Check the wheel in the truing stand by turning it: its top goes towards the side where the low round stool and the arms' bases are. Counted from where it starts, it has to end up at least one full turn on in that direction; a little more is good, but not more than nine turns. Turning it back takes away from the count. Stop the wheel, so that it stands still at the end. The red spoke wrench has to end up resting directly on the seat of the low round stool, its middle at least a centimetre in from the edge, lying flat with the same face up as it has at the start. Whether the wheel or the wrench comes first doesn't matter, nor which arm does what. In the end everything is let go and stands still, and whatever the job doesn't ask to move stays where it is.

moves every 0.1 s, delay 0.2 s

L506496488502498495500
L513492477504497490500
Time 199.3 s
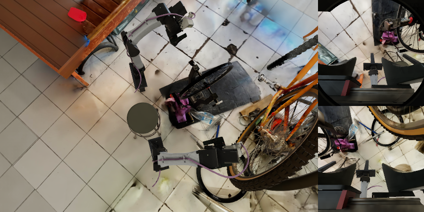C577 R572734241546588510524499403087 L526735415544589511529498404087

L519485461506494484500
L519479453508491480500
L518477452508488478500
L518479456508484478500
L519481460508482478500
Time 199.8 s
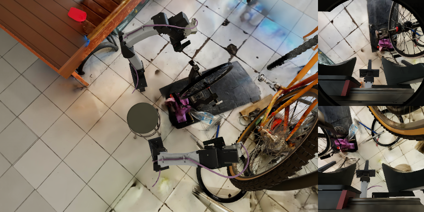C577 R572734241546588510524499403087 L535731400559579516526500403087

L521481463508481478500
L522479464509481477500
L526478464509481476500
L533483463508483480500
L537484463507485483500
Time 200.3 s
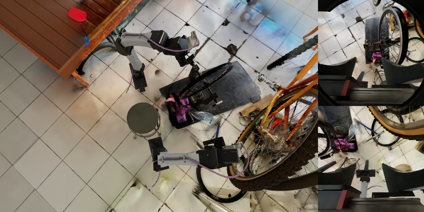C577 R572734241546588510524499403087 L544724377577557528534500406087

L539481465505488486500
L538480465503491488500
L536486470501494490500
L534495474500496493500
L530506484499497496500
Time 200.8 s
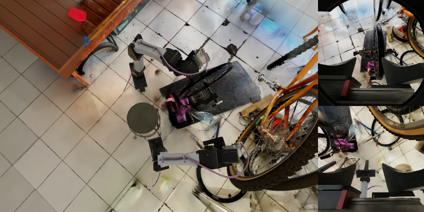C577 R572734241546588510524499403087 L561722358581543541544502410087

L527513490498498497500
L521517498498498499500
L517521503
L511519505
L506515504500499503500
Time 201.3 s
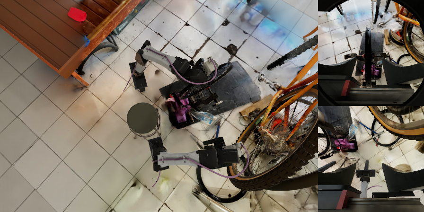C577 R572734241546588510524499403087 L572727351582540542546499411087

L503506501
L503504502
L502503502
L502502503
L502502503
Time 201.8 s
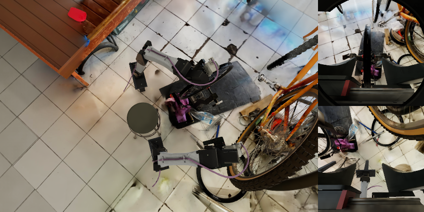C577 R572734241546588510524499403087 L574730352581541542546499411087

L502503502
L502502502
L502502502
L502502502
L502502503
L502502502
L502502502
L508506493
L514509483501500501500
L505510473
L492507468
L458513458499500497500
L433521453497498494500
L416553451496499494500
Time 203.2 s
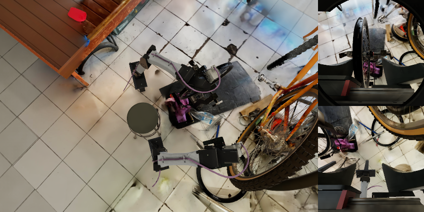C577 R572734241546588510524499403087 L574737345578544543546506411087

L413574452492499492500
L425576474489497490500
L436571495488495490500
L468529513488494489500
L496493516488494488500
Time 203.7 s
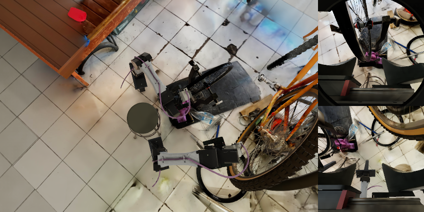C577 R572734241546588510524499403087 L539769330578545543541514410088

L517469515490497490500
L525465518495498492500
L519475519502499496500
L508486514505501499500
L502491507504501499500
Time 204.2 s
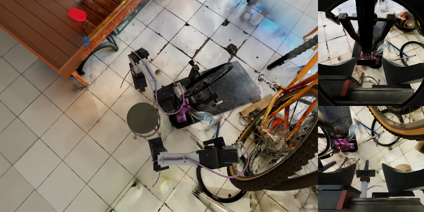C577 R572734241546588510524499403087 L539770334580544541547497412088

L501491506503500498500
L501491506
L501491506
L501491506
L501491506
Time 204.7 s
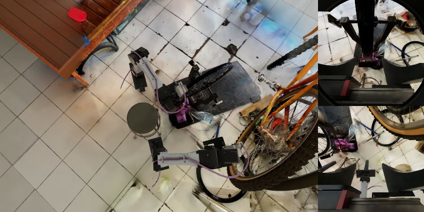C577 R572734241546588510524499403087 L540769335580543541546500411088

L502492505
L501493504
L501495504
L500497503
L500497503
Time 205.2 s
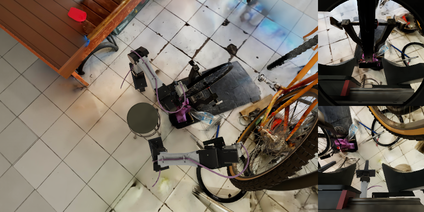C577 R572734241546588510524499403087 L540768336581541542546500411088

L500498502
L500498502
L500498502
L500498502
L500498502
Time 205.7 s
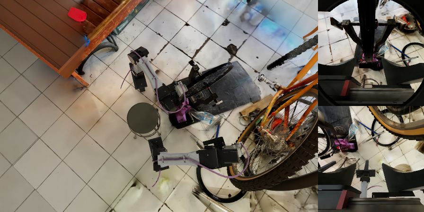C577 R572734241546588510524499403087 L540768336581541542546500411088

L500498502
L500499502
hold
hold
hold
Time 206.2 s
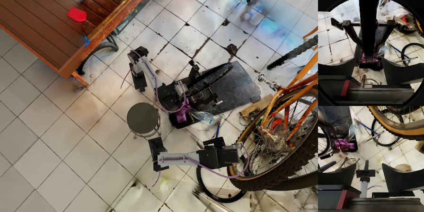C577 R572734241546588510524499403087 L540767336581541542547499411088

hold
hold
hold
hold
hold
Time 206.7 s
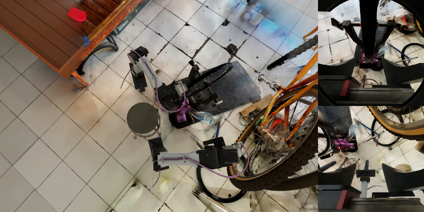C577 R572734241546588510524499403087 L540767336581541542547499412088

hold
hold
hold
L500500500500500500460
L501500500500500500460
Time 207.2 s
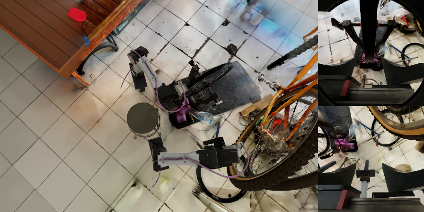C577 R572734241546588510524499403087 L540767336581541542547499412088

L500500500500500500460
L500500500500500501467
L500500500500501501476
L500498502501500500491
L500498502502500500492
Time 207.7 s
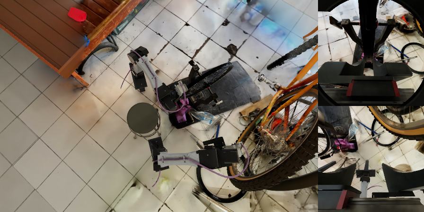C577 R572734241546588510524499403087 L540768336581542541546498411025

L500498502501500500492
L500498502
L500498502
L500498502
L500498502
L500498502
L500498502
L500498502
L500498502
L500498502
L500498501
L500498501
L500498502
L500498502
L500498501501500499538
L500498501501500499538
L501499499500500499523
L501502497
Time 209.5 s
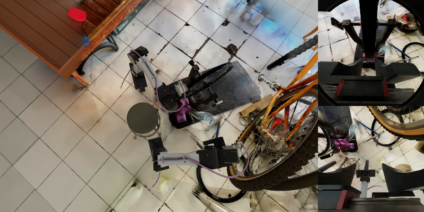C577 R572734241546588510524499403087 L540767337581542542546500411049

L501503497
L501503496
L500503496
L500503496
L500503496
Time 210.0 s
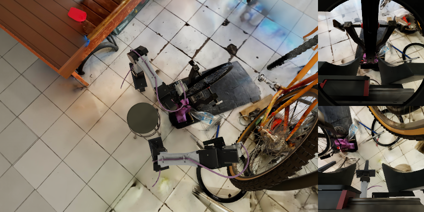C577 R572734241546588510524499403087 L540766337581541543546501411061

L492490493497500501500
L485476490497500502500
L474466486487498502500
L460468488483497505500
L451498503479495509500
L456519505468490506500
L460538517470487509500
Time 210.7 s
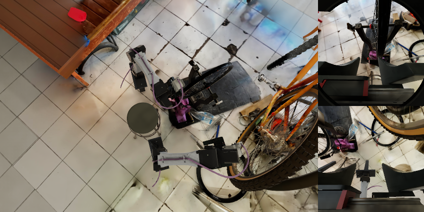C577 R572734241546588510524499403087 L530756342576546546548508413062

L465548520472485512500
L475553520475483512500
L481554523477481512500
L486554522478481512500
L489554521479481512500
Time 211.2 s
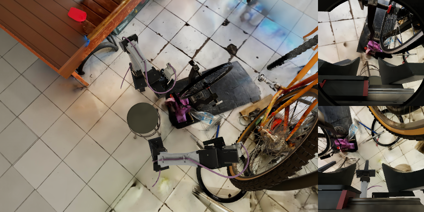C577 R572734241546588510524499403087 L517769356564565541563486424062

L491556518480481512500
L493557516481482512500
L495559513481483512500
L496560511481484511500
L497562508481485512500
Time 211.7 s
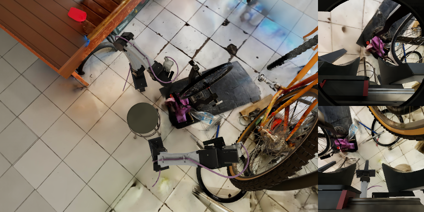C577 R572734241546588510524499403087 L515790370545580541584478450062

L497565507481485513500
L498568503480486513500
L499570501480486513500
L499572496479486512500
L499573492479486512500
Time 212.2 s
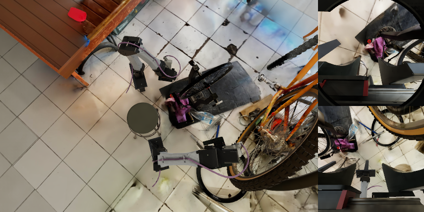C577 R572734241546588510524499403087 L518815379528590533595478480062

L499573488480486511500
L501573485480485510500
L508570482480485507500
L517568481481484504500
L519568480481485504500
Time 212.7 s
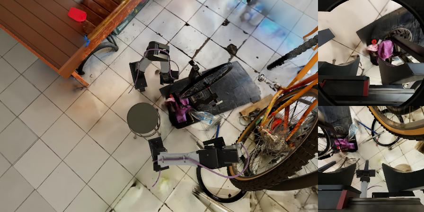C577 R572734241546588510524499403087 L519845380511598519599489502062

L517569480482485504500
L517566481482486503500
L516563482483486502500
L514553483485488502500
L512544483486490501500
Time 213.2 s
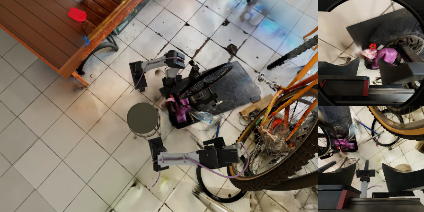C577 R572734241546588510524499403087 L526873378503600505598496519062

L507527485489493501500
L501516487491495501500
L498509489493496501500
L496509490494497501500
L495509490494497501500
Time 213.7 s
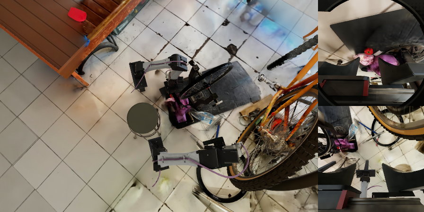C577 R572734241546588510524499403087 L530884376503600497596498527062

L495509490494497501500
L494509490494497501500
L494509490494497501500
L494509490494497501500
L494509490494497501500
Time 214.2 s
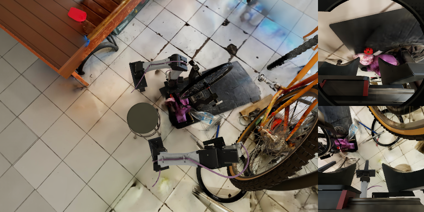C577 R572734241546588510524499403087 L531884376503600497596498527062

L494509490494497501500
L495507492495497502500
L500503495497498500500
L503501497
L502500498
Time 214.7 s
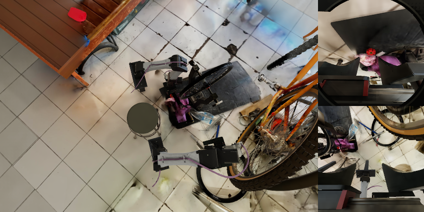C577 R572734241546588510524499403087 L528886374501600493596501529062

L501501498
hold
hold
hold
hold
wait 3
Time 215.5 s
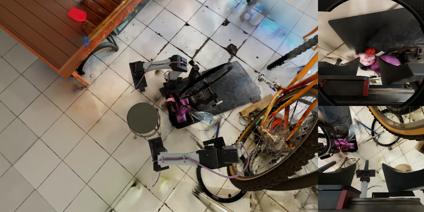C577 R572734241546588510524499403087 L529886374502600492595500530062

hold
L503506497500500500492
L505511494500499500492
L503509494500499501495
L500509494
L500510495
L499511495
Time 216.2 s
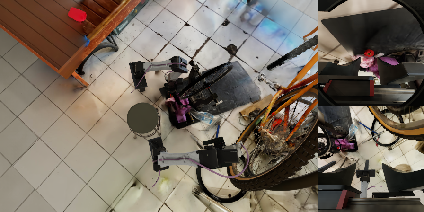C577 R572734241546588510524499403087 L531890373503600492595500532055

L497510495
L498507495
L498507495
L499507496
L499508496
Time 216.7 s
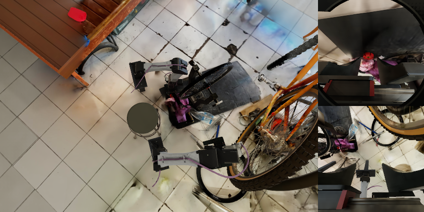C577 R572734241546588510524499403087 L531894373503600492595500532055

L498505497
L498502497
L498500497
L499500497
L499500497
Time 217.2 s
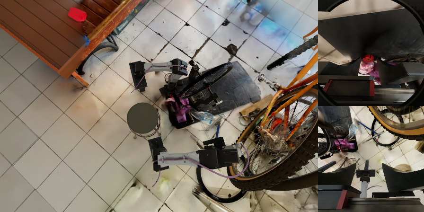C577 R572734241546588510524499403087 L531896372502600492595500532055

L499500497
L499500497
L499500497
L499500497
L499500498
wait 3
L499500500500499500460
L499500500500499500460
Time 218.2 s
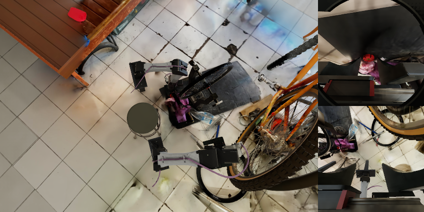C577 R572734241546588510524499403087 L531896371502600492595500532055

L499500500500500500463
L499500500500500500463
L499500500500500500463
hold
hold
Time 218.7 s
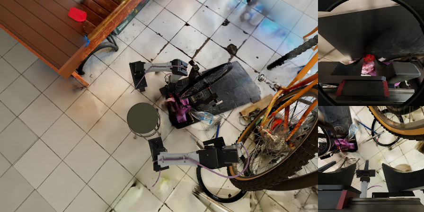C577 R572734241546588510524499403087 L531896371502600492595500532037

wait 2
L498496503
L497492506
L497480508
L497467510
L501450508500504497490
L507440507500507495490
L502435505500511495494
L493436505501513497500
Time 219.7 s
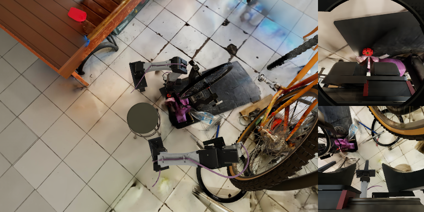C577 R572734241546588510524499403087 L526887372500600492595503531003

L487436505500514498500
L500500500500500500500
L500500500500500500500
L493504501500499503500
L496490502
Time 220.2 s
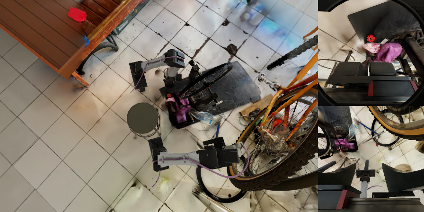C577 R572734241546588510524499403087 L523870372500600492598501520000

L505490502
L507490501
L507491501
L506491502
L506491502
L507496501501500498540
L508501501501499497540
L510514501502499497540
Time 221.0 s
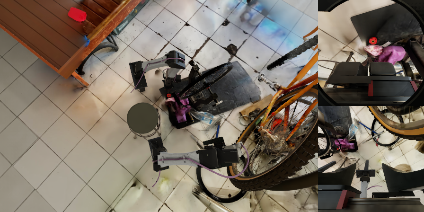C577 R572734241546588510524499403087 L521872372498600492598504521007

L508527501504498498530
L505535501504498499522
L506533502505498499508
L507524504505498499500
L508519504505498498500
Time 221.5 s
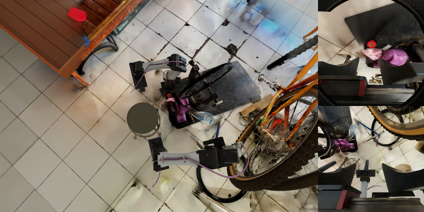C577 R572734241546588510524499403087 L522880371500600493598502522067

L508517505504498498500
L506516505504499499500
L504511505503499499500
L505509504503499499500
L505508504
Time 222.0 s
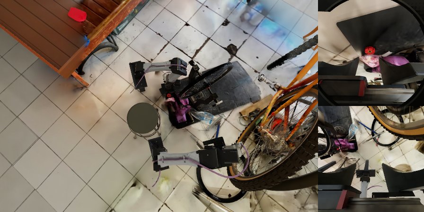C577 R572734241546588510524499403087 L523888371500600496597501523067

L504509503
L503509503
L503507503
L504507504
L505507504
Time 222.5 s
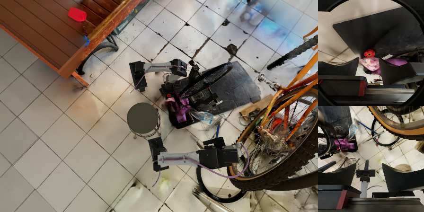C577 R572734241546588510524499403087 L524892371500600496597501524067

L505505504
L503503504
L503501504
L503501504
L503501504
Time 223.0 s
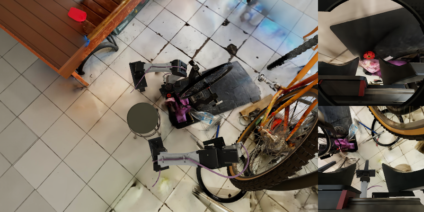C577 R572734241546588510524499403087 L524894371501600496597500524067

L503501504
L503501504
L503501503
L502501502
hold
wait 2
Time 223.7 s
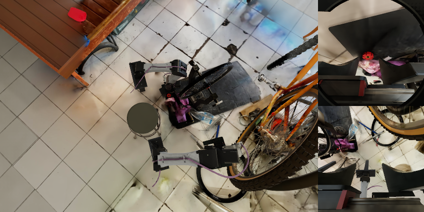C577 R572734241546588510524499403087 L525894372501600498597499524067

L500503500500500500490
L499505499500500500490
L498507498500500500494
L497508498
L498507498
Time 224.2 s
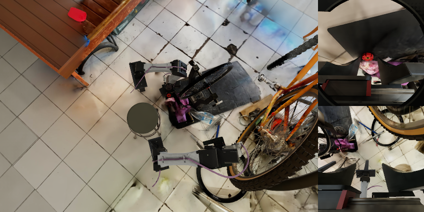C577 R572734241546588510524499403087 L525895372501600498597499524058

L499504499
L499502499
L499502499
L499502499
L499502499
L499502499
L499502499
L499502499
L499502499
L499502499
L499502499
L499502499
L499502499
L499502499500501500460
L499502499500501500460
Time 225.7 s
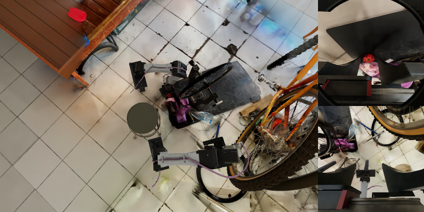C577 R572734241546588510524499403087 L524896372501600498597499524058

L498502500500500500460
L499500501501500500464
L498499501501500500464
L498500501500500501464
L499500501
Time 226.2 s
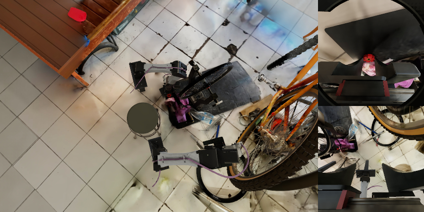C577 R572734241546588510524499403087 L525896371502600498597499524037

hold
L498500500
L498500501
L498500501
L498499500
L498500501
L498500501
L498500501
L498499500
L498500501
L498500500
L498499500
L497484505
L496469509
L496451508501504500490
L502439507501508497490
L504435505501512496490
L499435504500514497490
L493436503500515498490
L492437503499516498490
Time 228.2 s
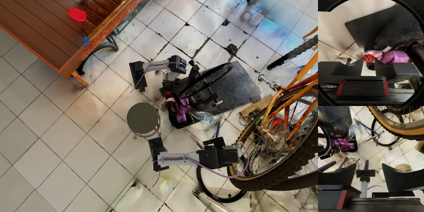C577 R572734241546588510524499403087 L521878372501600499599499517037

L492437502498516497490
L493438502498517496490
L492438501497517496490
L491439499496518495490
L490439497495519494490
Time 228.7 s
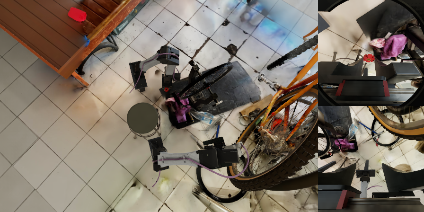C577 R572734241546588510524499403087 L516853373499600499600501498037

L490439495495519494490
L489440492495520494490
L488442490494521493490
L488443485495522493490
L489444479495523492490
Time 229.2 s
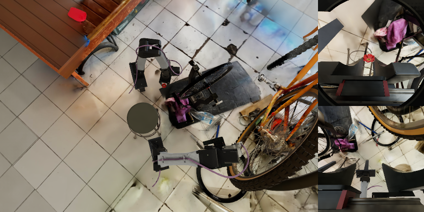C577 R572734241546588510524499403087 L511828373501600497597498476037

L494444473495524491490
L498444469495523490490
L496447463496524491490
L492450459497523492490
L490459459497520493490
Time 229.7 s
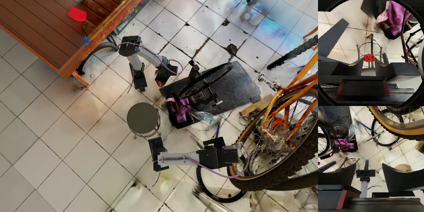C577 R572734241546588510524499403087 L503807365504600494586494449037

L489466461497517494490
L488470464498514496490
L493478477499508496490
L492481476499507497490
L486484473500509498490
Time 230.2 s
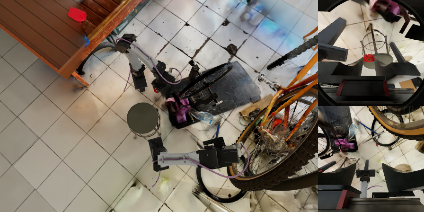C577 R572734241546588510524499403087 L497794349505599491566490425037

L482482466500512498490
L481485464501513499490
L481488464501513499490
L482490465501512499490
L483494465501513500490
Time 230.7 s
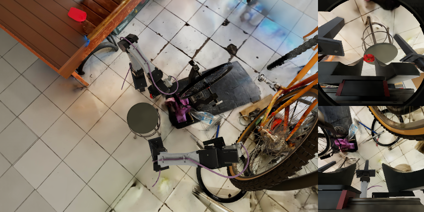C577 R572734241546588510524499403087 L490789336505600492550491414037

L484497463501514501490
L486499466501513501490
L486503466501514501490
L487506464501514502490
L487509464501515502490
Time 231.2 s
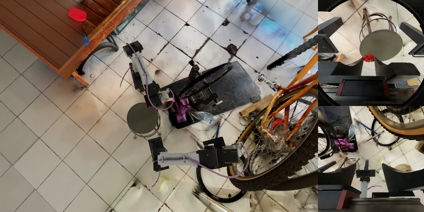C577 R572734241546588510524499403087 L482790321501600496531496405037

L490515470500514502490
L492516475498512502490
L493516481498509502490
L494512484498508502490
L495509488497506502490
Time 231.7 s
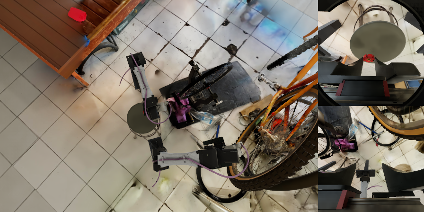C577 R572734241546588510524499403087 L478799310499600501516501401037

L497506491497504502490
L497505495497503502490
L496506498498502502490
L495508500499502502490
L494510504501502503490
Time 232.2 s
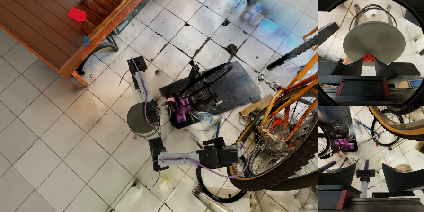C577 R572734241546588510524499403087 L478804306500600499512499401037

L494511505501502503490
L494509505501502503490
L494505505500502503490
L494503504500502503490
L494502504500502503490
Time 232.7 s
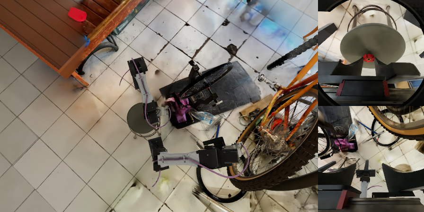C577 R572734241546588510524499403087 L478807305500600499512499401037

L495501504500502502490
L495501504500502502490
L494501504500502503490
L494501504500502503490
L494501504500502503490
L495501504500502502490
L495501504500502502490
L494501504500502503490
L494501503500502503490
L494501503500502503490
L496503504500502503490
L497506504500502502490
L498509504500502502490
L499510505501502503490
L498507506501502503490
L498504506501502503490
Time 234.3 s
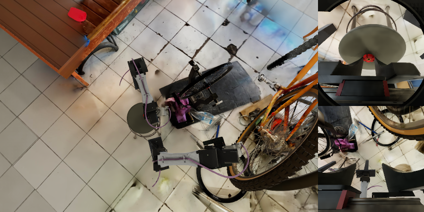C577 R572734241546588510524499403087 L478809305500600498512498401037

L498504506501501503490
L498504506501501503490
L498504506501501503490
L498504506501501503490
L497504506501501503490
L497504506501501503490
L498504506
L498504506
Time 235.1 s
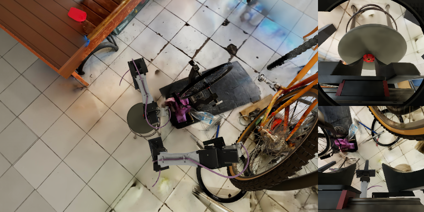C577 R572734241546588510524499403087 L478809305499600497510497401037

L499504506
L499504506
L499504506
L499496506502500502534
L499488506502500501534
L500478504501500501528
L501468498
L503447497495500499500
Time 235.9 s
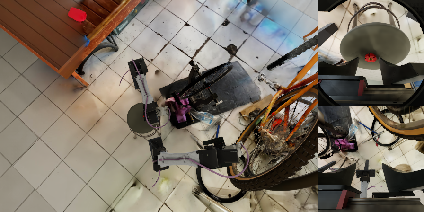C577 R572734241546588510524499403087 L477809307497600501510501400069

L503428497493500498500
L503417503491500498500
L503416508489500497500
L503442506491500498500
L504466499492500498500
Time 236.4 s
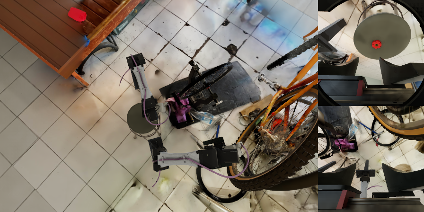C577 R572734241546588510524499403087 L475790313496600506509506401070

L503483496494500499500
L502487498496500499500
L502487498496499499500
L502487498496499499500
L502487498496499499500
L502487498496499499500
L502487498496499499500
L502487498496499499500
L502489497496500499500
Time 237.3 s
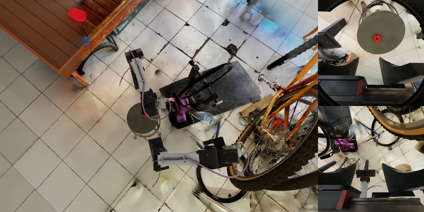C577 R572734241546588510524499403087 L476782314497600502509502400070

L502493498
L501496499
L501497499
L501497499
L501497499
L500497499
L500497499
L500497499
L500497499
L500497500
L500498500
L500498500
L500498500
L500498500
L500498500
L500498500
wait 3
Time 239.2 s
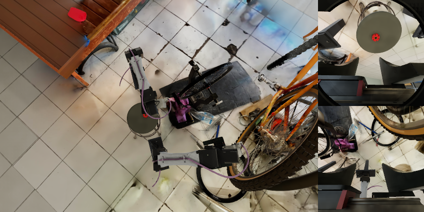C577 R572734241546588510524499403087 L476779313498600498509499400070

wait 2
L513491504501499495517
L525483509501498490517
L541473514501497483510
L552468519502497477500
L558466521503497474500
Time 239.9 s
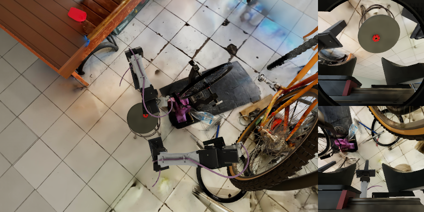C577 R572734241546588510524499403087 L480775315501600499511499401086

L561466522504497472500
L562465524506496472500
L561464526507496472500
L561462526508496472500
L560461527509495472500
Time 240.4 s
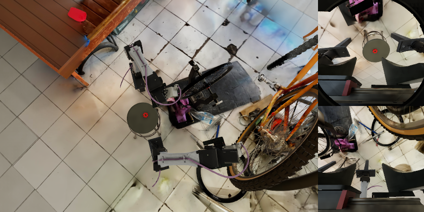C577 R572734241546588510524499403087 L501759322531595500517494402086

L559460527510494473500
L558460528511494474500
L558460528512493475500
L558462527514492476500
L559464525515491477500
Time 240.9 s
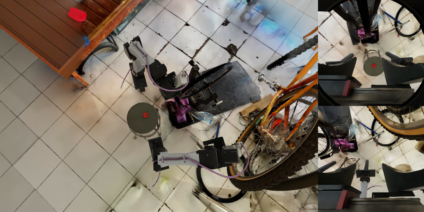C577 R572734241546588510524499403087 L522740332560580507523491403086

L560465523516490477500
L560468523517488479500
L560471524517487480500
L560480524517486483500
L558488525517486486500
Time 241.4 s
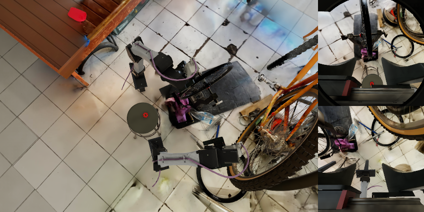C577 R572734241546588510524499403087 L544723341579557522533491406086

L552505522515489492500
L546519520512492497500
L537533516510495503500
L531545512509497507500
L527548507507499509500
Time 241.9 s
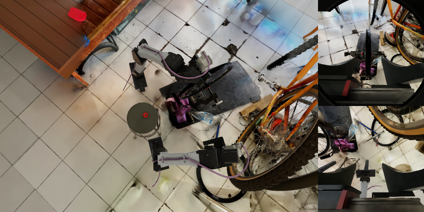C577 R572734241546588510524499403087 L565716349584538538545490411086

L525548503506501509500
L518539500505501508500
L511531497505501507500
L507525495504501505500
L506523496503501505500
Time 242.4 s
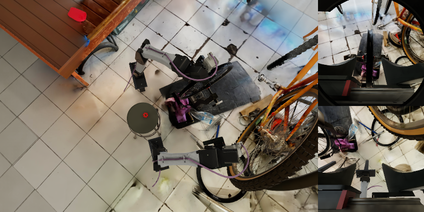C577 R572734241546588510524499403087 L573724354582540542547495412086

L506523496503500505500
L506522496503500504500
L506521497503500504500
L505521497504500504500
L505521497503500504500
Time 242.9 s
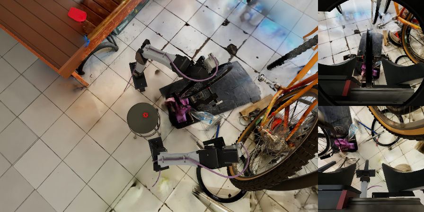C577 R572734241546588510524499403087 L573725353582540541546495411086

L505521497503499504500
L505520497503499504500
L505520497503499504500
L505520497503499503500
L506520497503499503500
L505520497503499504500
L505519497503499504500
L505519497503499503500
L506519497503499503500
L505519497503499504500
L505519497503499504500
L512531487503500504500
L519543476503500504500
L509545466504500504500
L495542460504499504500
L460543452503499502500
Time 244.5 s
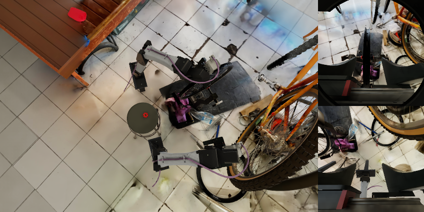C577 R572734241546588510524499403087 L576729351582541541546496411086

L433549451502498500500
L418574452
L416587454496497495500
L425588476493496493500
L435581498493494492500
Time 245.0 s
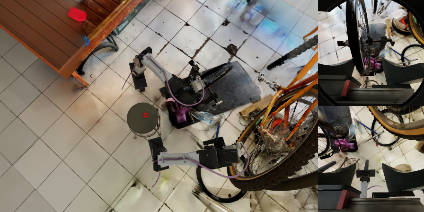C577 R572734241546588510524499403087 L554750334579545542543509410087

L466542515493493491500
L493505517492494489500
L514482515494497490500
L523478518499499493500
L517489519505499497500
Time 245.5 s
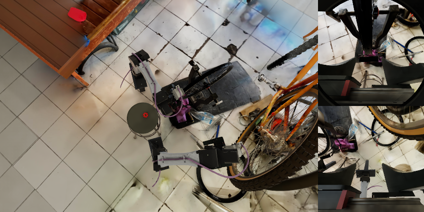C577 R572734241546588510524499403087 L535772332579546541545500411087

L506500515509501500500
L499506508508501501500
L499506506507501500500
L499506506506500499500
L499506506505500499500
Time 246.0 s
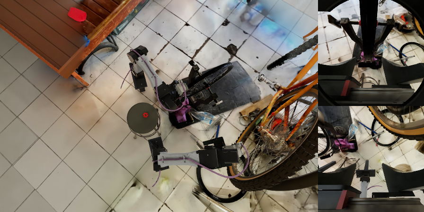C577 R572734241546588510524499403087 L540767335580544540546496411087

L499506506505499499500
L499506506505499499500
L499506505505499499500
L499506505504499499500
L499506505504499498500
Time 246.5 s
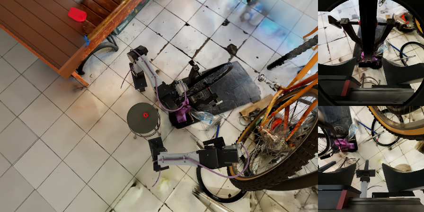C577 R572734241546588510524499403087 L540767336580544540546497411087

L499506505504499498500
L499506505505499499500
L499506505505499499500
L499506505504499498500
L500505504504499498500
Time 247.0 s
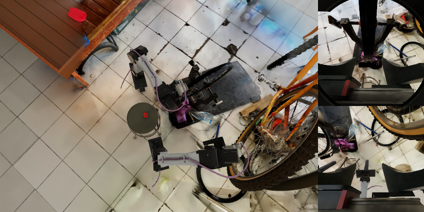C577 R572734241546588510524499403087 L540767336580544540546497411087

L499506505504499499500
L499506505504499499500
L499506505504499498500
L499506505504499499500
L499506505505499499500
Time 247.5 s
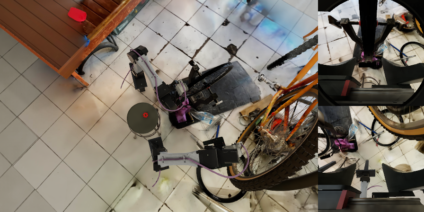C577 R572734241546588510524499403087 L540767336580544540546497411087

L499506505504499499500
L500505505504499498500
L499506505504499498500
L499506505505499499500
L499506505504499499500
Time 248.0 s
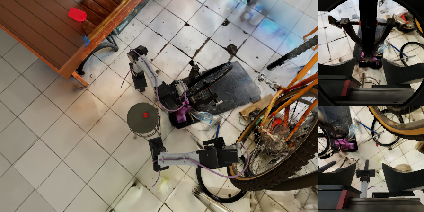C577 R572734241546588510524499403087 L540767336580544540546497411087

L499506505504499498500
L499506505504499498500
L499506505504499499500
L499506505504499499500
L499506505504499499500
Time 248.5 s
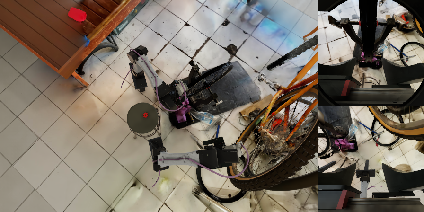C577 R572734241546588510524499403087 L540767336580544540546497411087

L499506505504499499460
L499506505504499498460
L499506505504499499460
L499505504504500499468
L500504502503500499477
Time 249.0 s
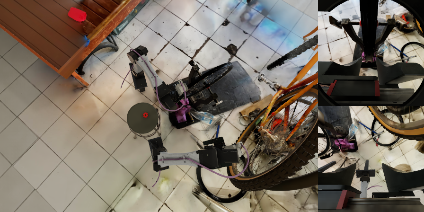C577 R572734241546588510524499403087 L540767336580543541546498411044

L500503504504500499491
L499503505504500499491
L499503505504500499491
L499503505504500499490
L499503505504500499490
L499503505504500499490
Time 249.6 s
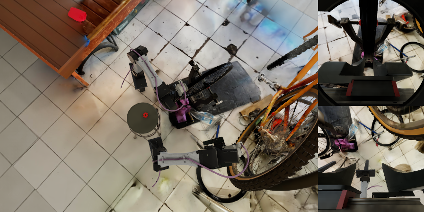C577 R572734241546588510524499403087 L540767336580544540546497411025

L499502505504499499490
L500501505504499499490
L500500504
L500501504503499499490
L500500504
L500500504503499499490
L500500504
L500500504
L500500504
L500500503
L501500503
L501500503
L500500503503499499540
L500500503503499499540
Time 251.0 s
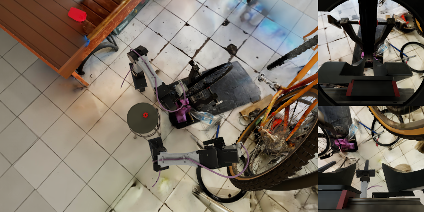C577 R572734241546588510524499403087 L540768336581543540545497411025

L502501499500500499540
L502503494497501501524
L501505493496501502516
L501504492495501502505
L501504492495501502500
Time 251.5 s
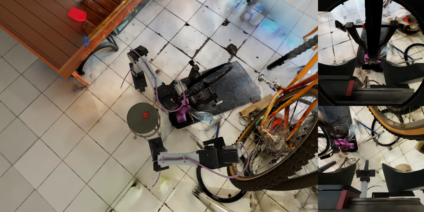C577 R572734241546588510524499403087 L539767339581539544547503412084

L501504492495501502500
L501504492495501502500
L501504492495501502500
L501504492495501502500
L501503494496501502500
L500502495
L492499492
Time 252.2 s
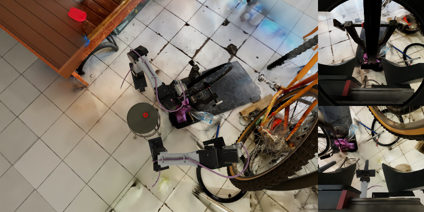C577 R572734241546588510524499403087 L540768338581540543547501411086

L484496488
L479492483496500501500
L480489474492500500500
L484490474490499500500
L487493476489498500500
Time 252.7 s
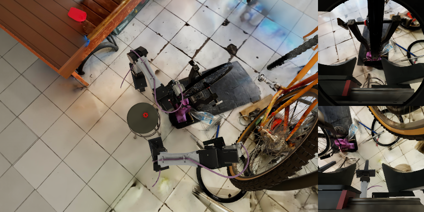C577 R572734241546588510524499403087 L534767338579542545546507412086

L490496480490498500500
L491497482492499500500
L491497484494500500500
L491497484495500500500
L491496484495500500500
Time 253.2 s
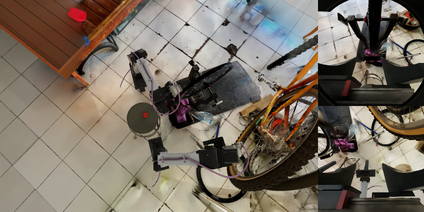C577 R572734241546588510524499403087 L530765334578544544548503412086

L491496484495500500500
L491496485495501500500
L493498486496501500500
L496498488496500500500
L497498489497500500500
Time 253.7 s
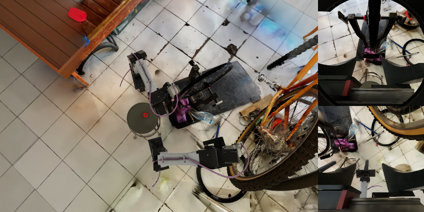C577 R572734241546588510524499403087 L527764332578545543548502412086

L497499490497501500500
L497499490497501500500
L497499490497501500500
L497499490497501500500
L497499490
L497499490
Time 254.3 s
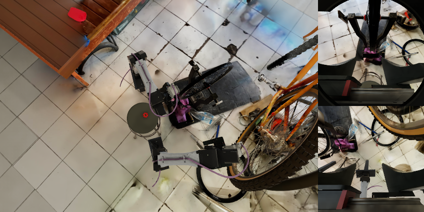C577 R572734241546588510524499403087 L526763332578545543548501412086

L497499491
L498499492
L499500495
L499500496
L499500497
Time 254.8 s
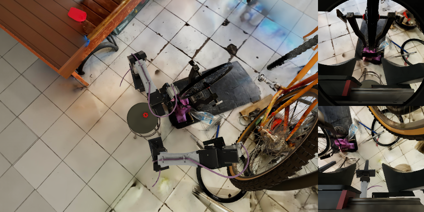C577 R572734241546588510524499403087 L526763330579545542548499412086

L499500497
L499499497
L499499497
L499499497
L499499497
L499499496
L500500497
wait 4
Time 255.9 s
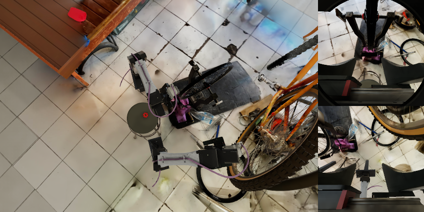C577 R572734241546588510524499403087 L526763330579546541547498412086

hold
hold
hold
hold
hold
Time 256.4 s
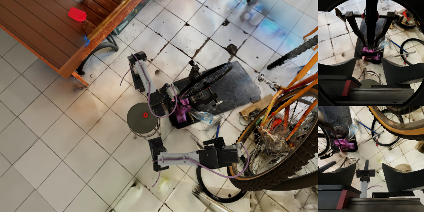C577 R572734241546588510524499403087 L526763330579546542547498412086

hold
hold
hold
hold
hold
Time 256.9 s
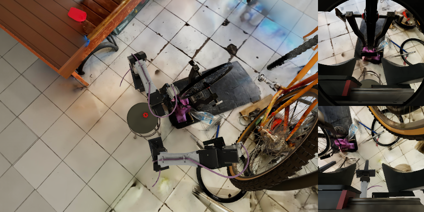C577 R572734241546588510524499403087 L526763329579546542547498412086

done
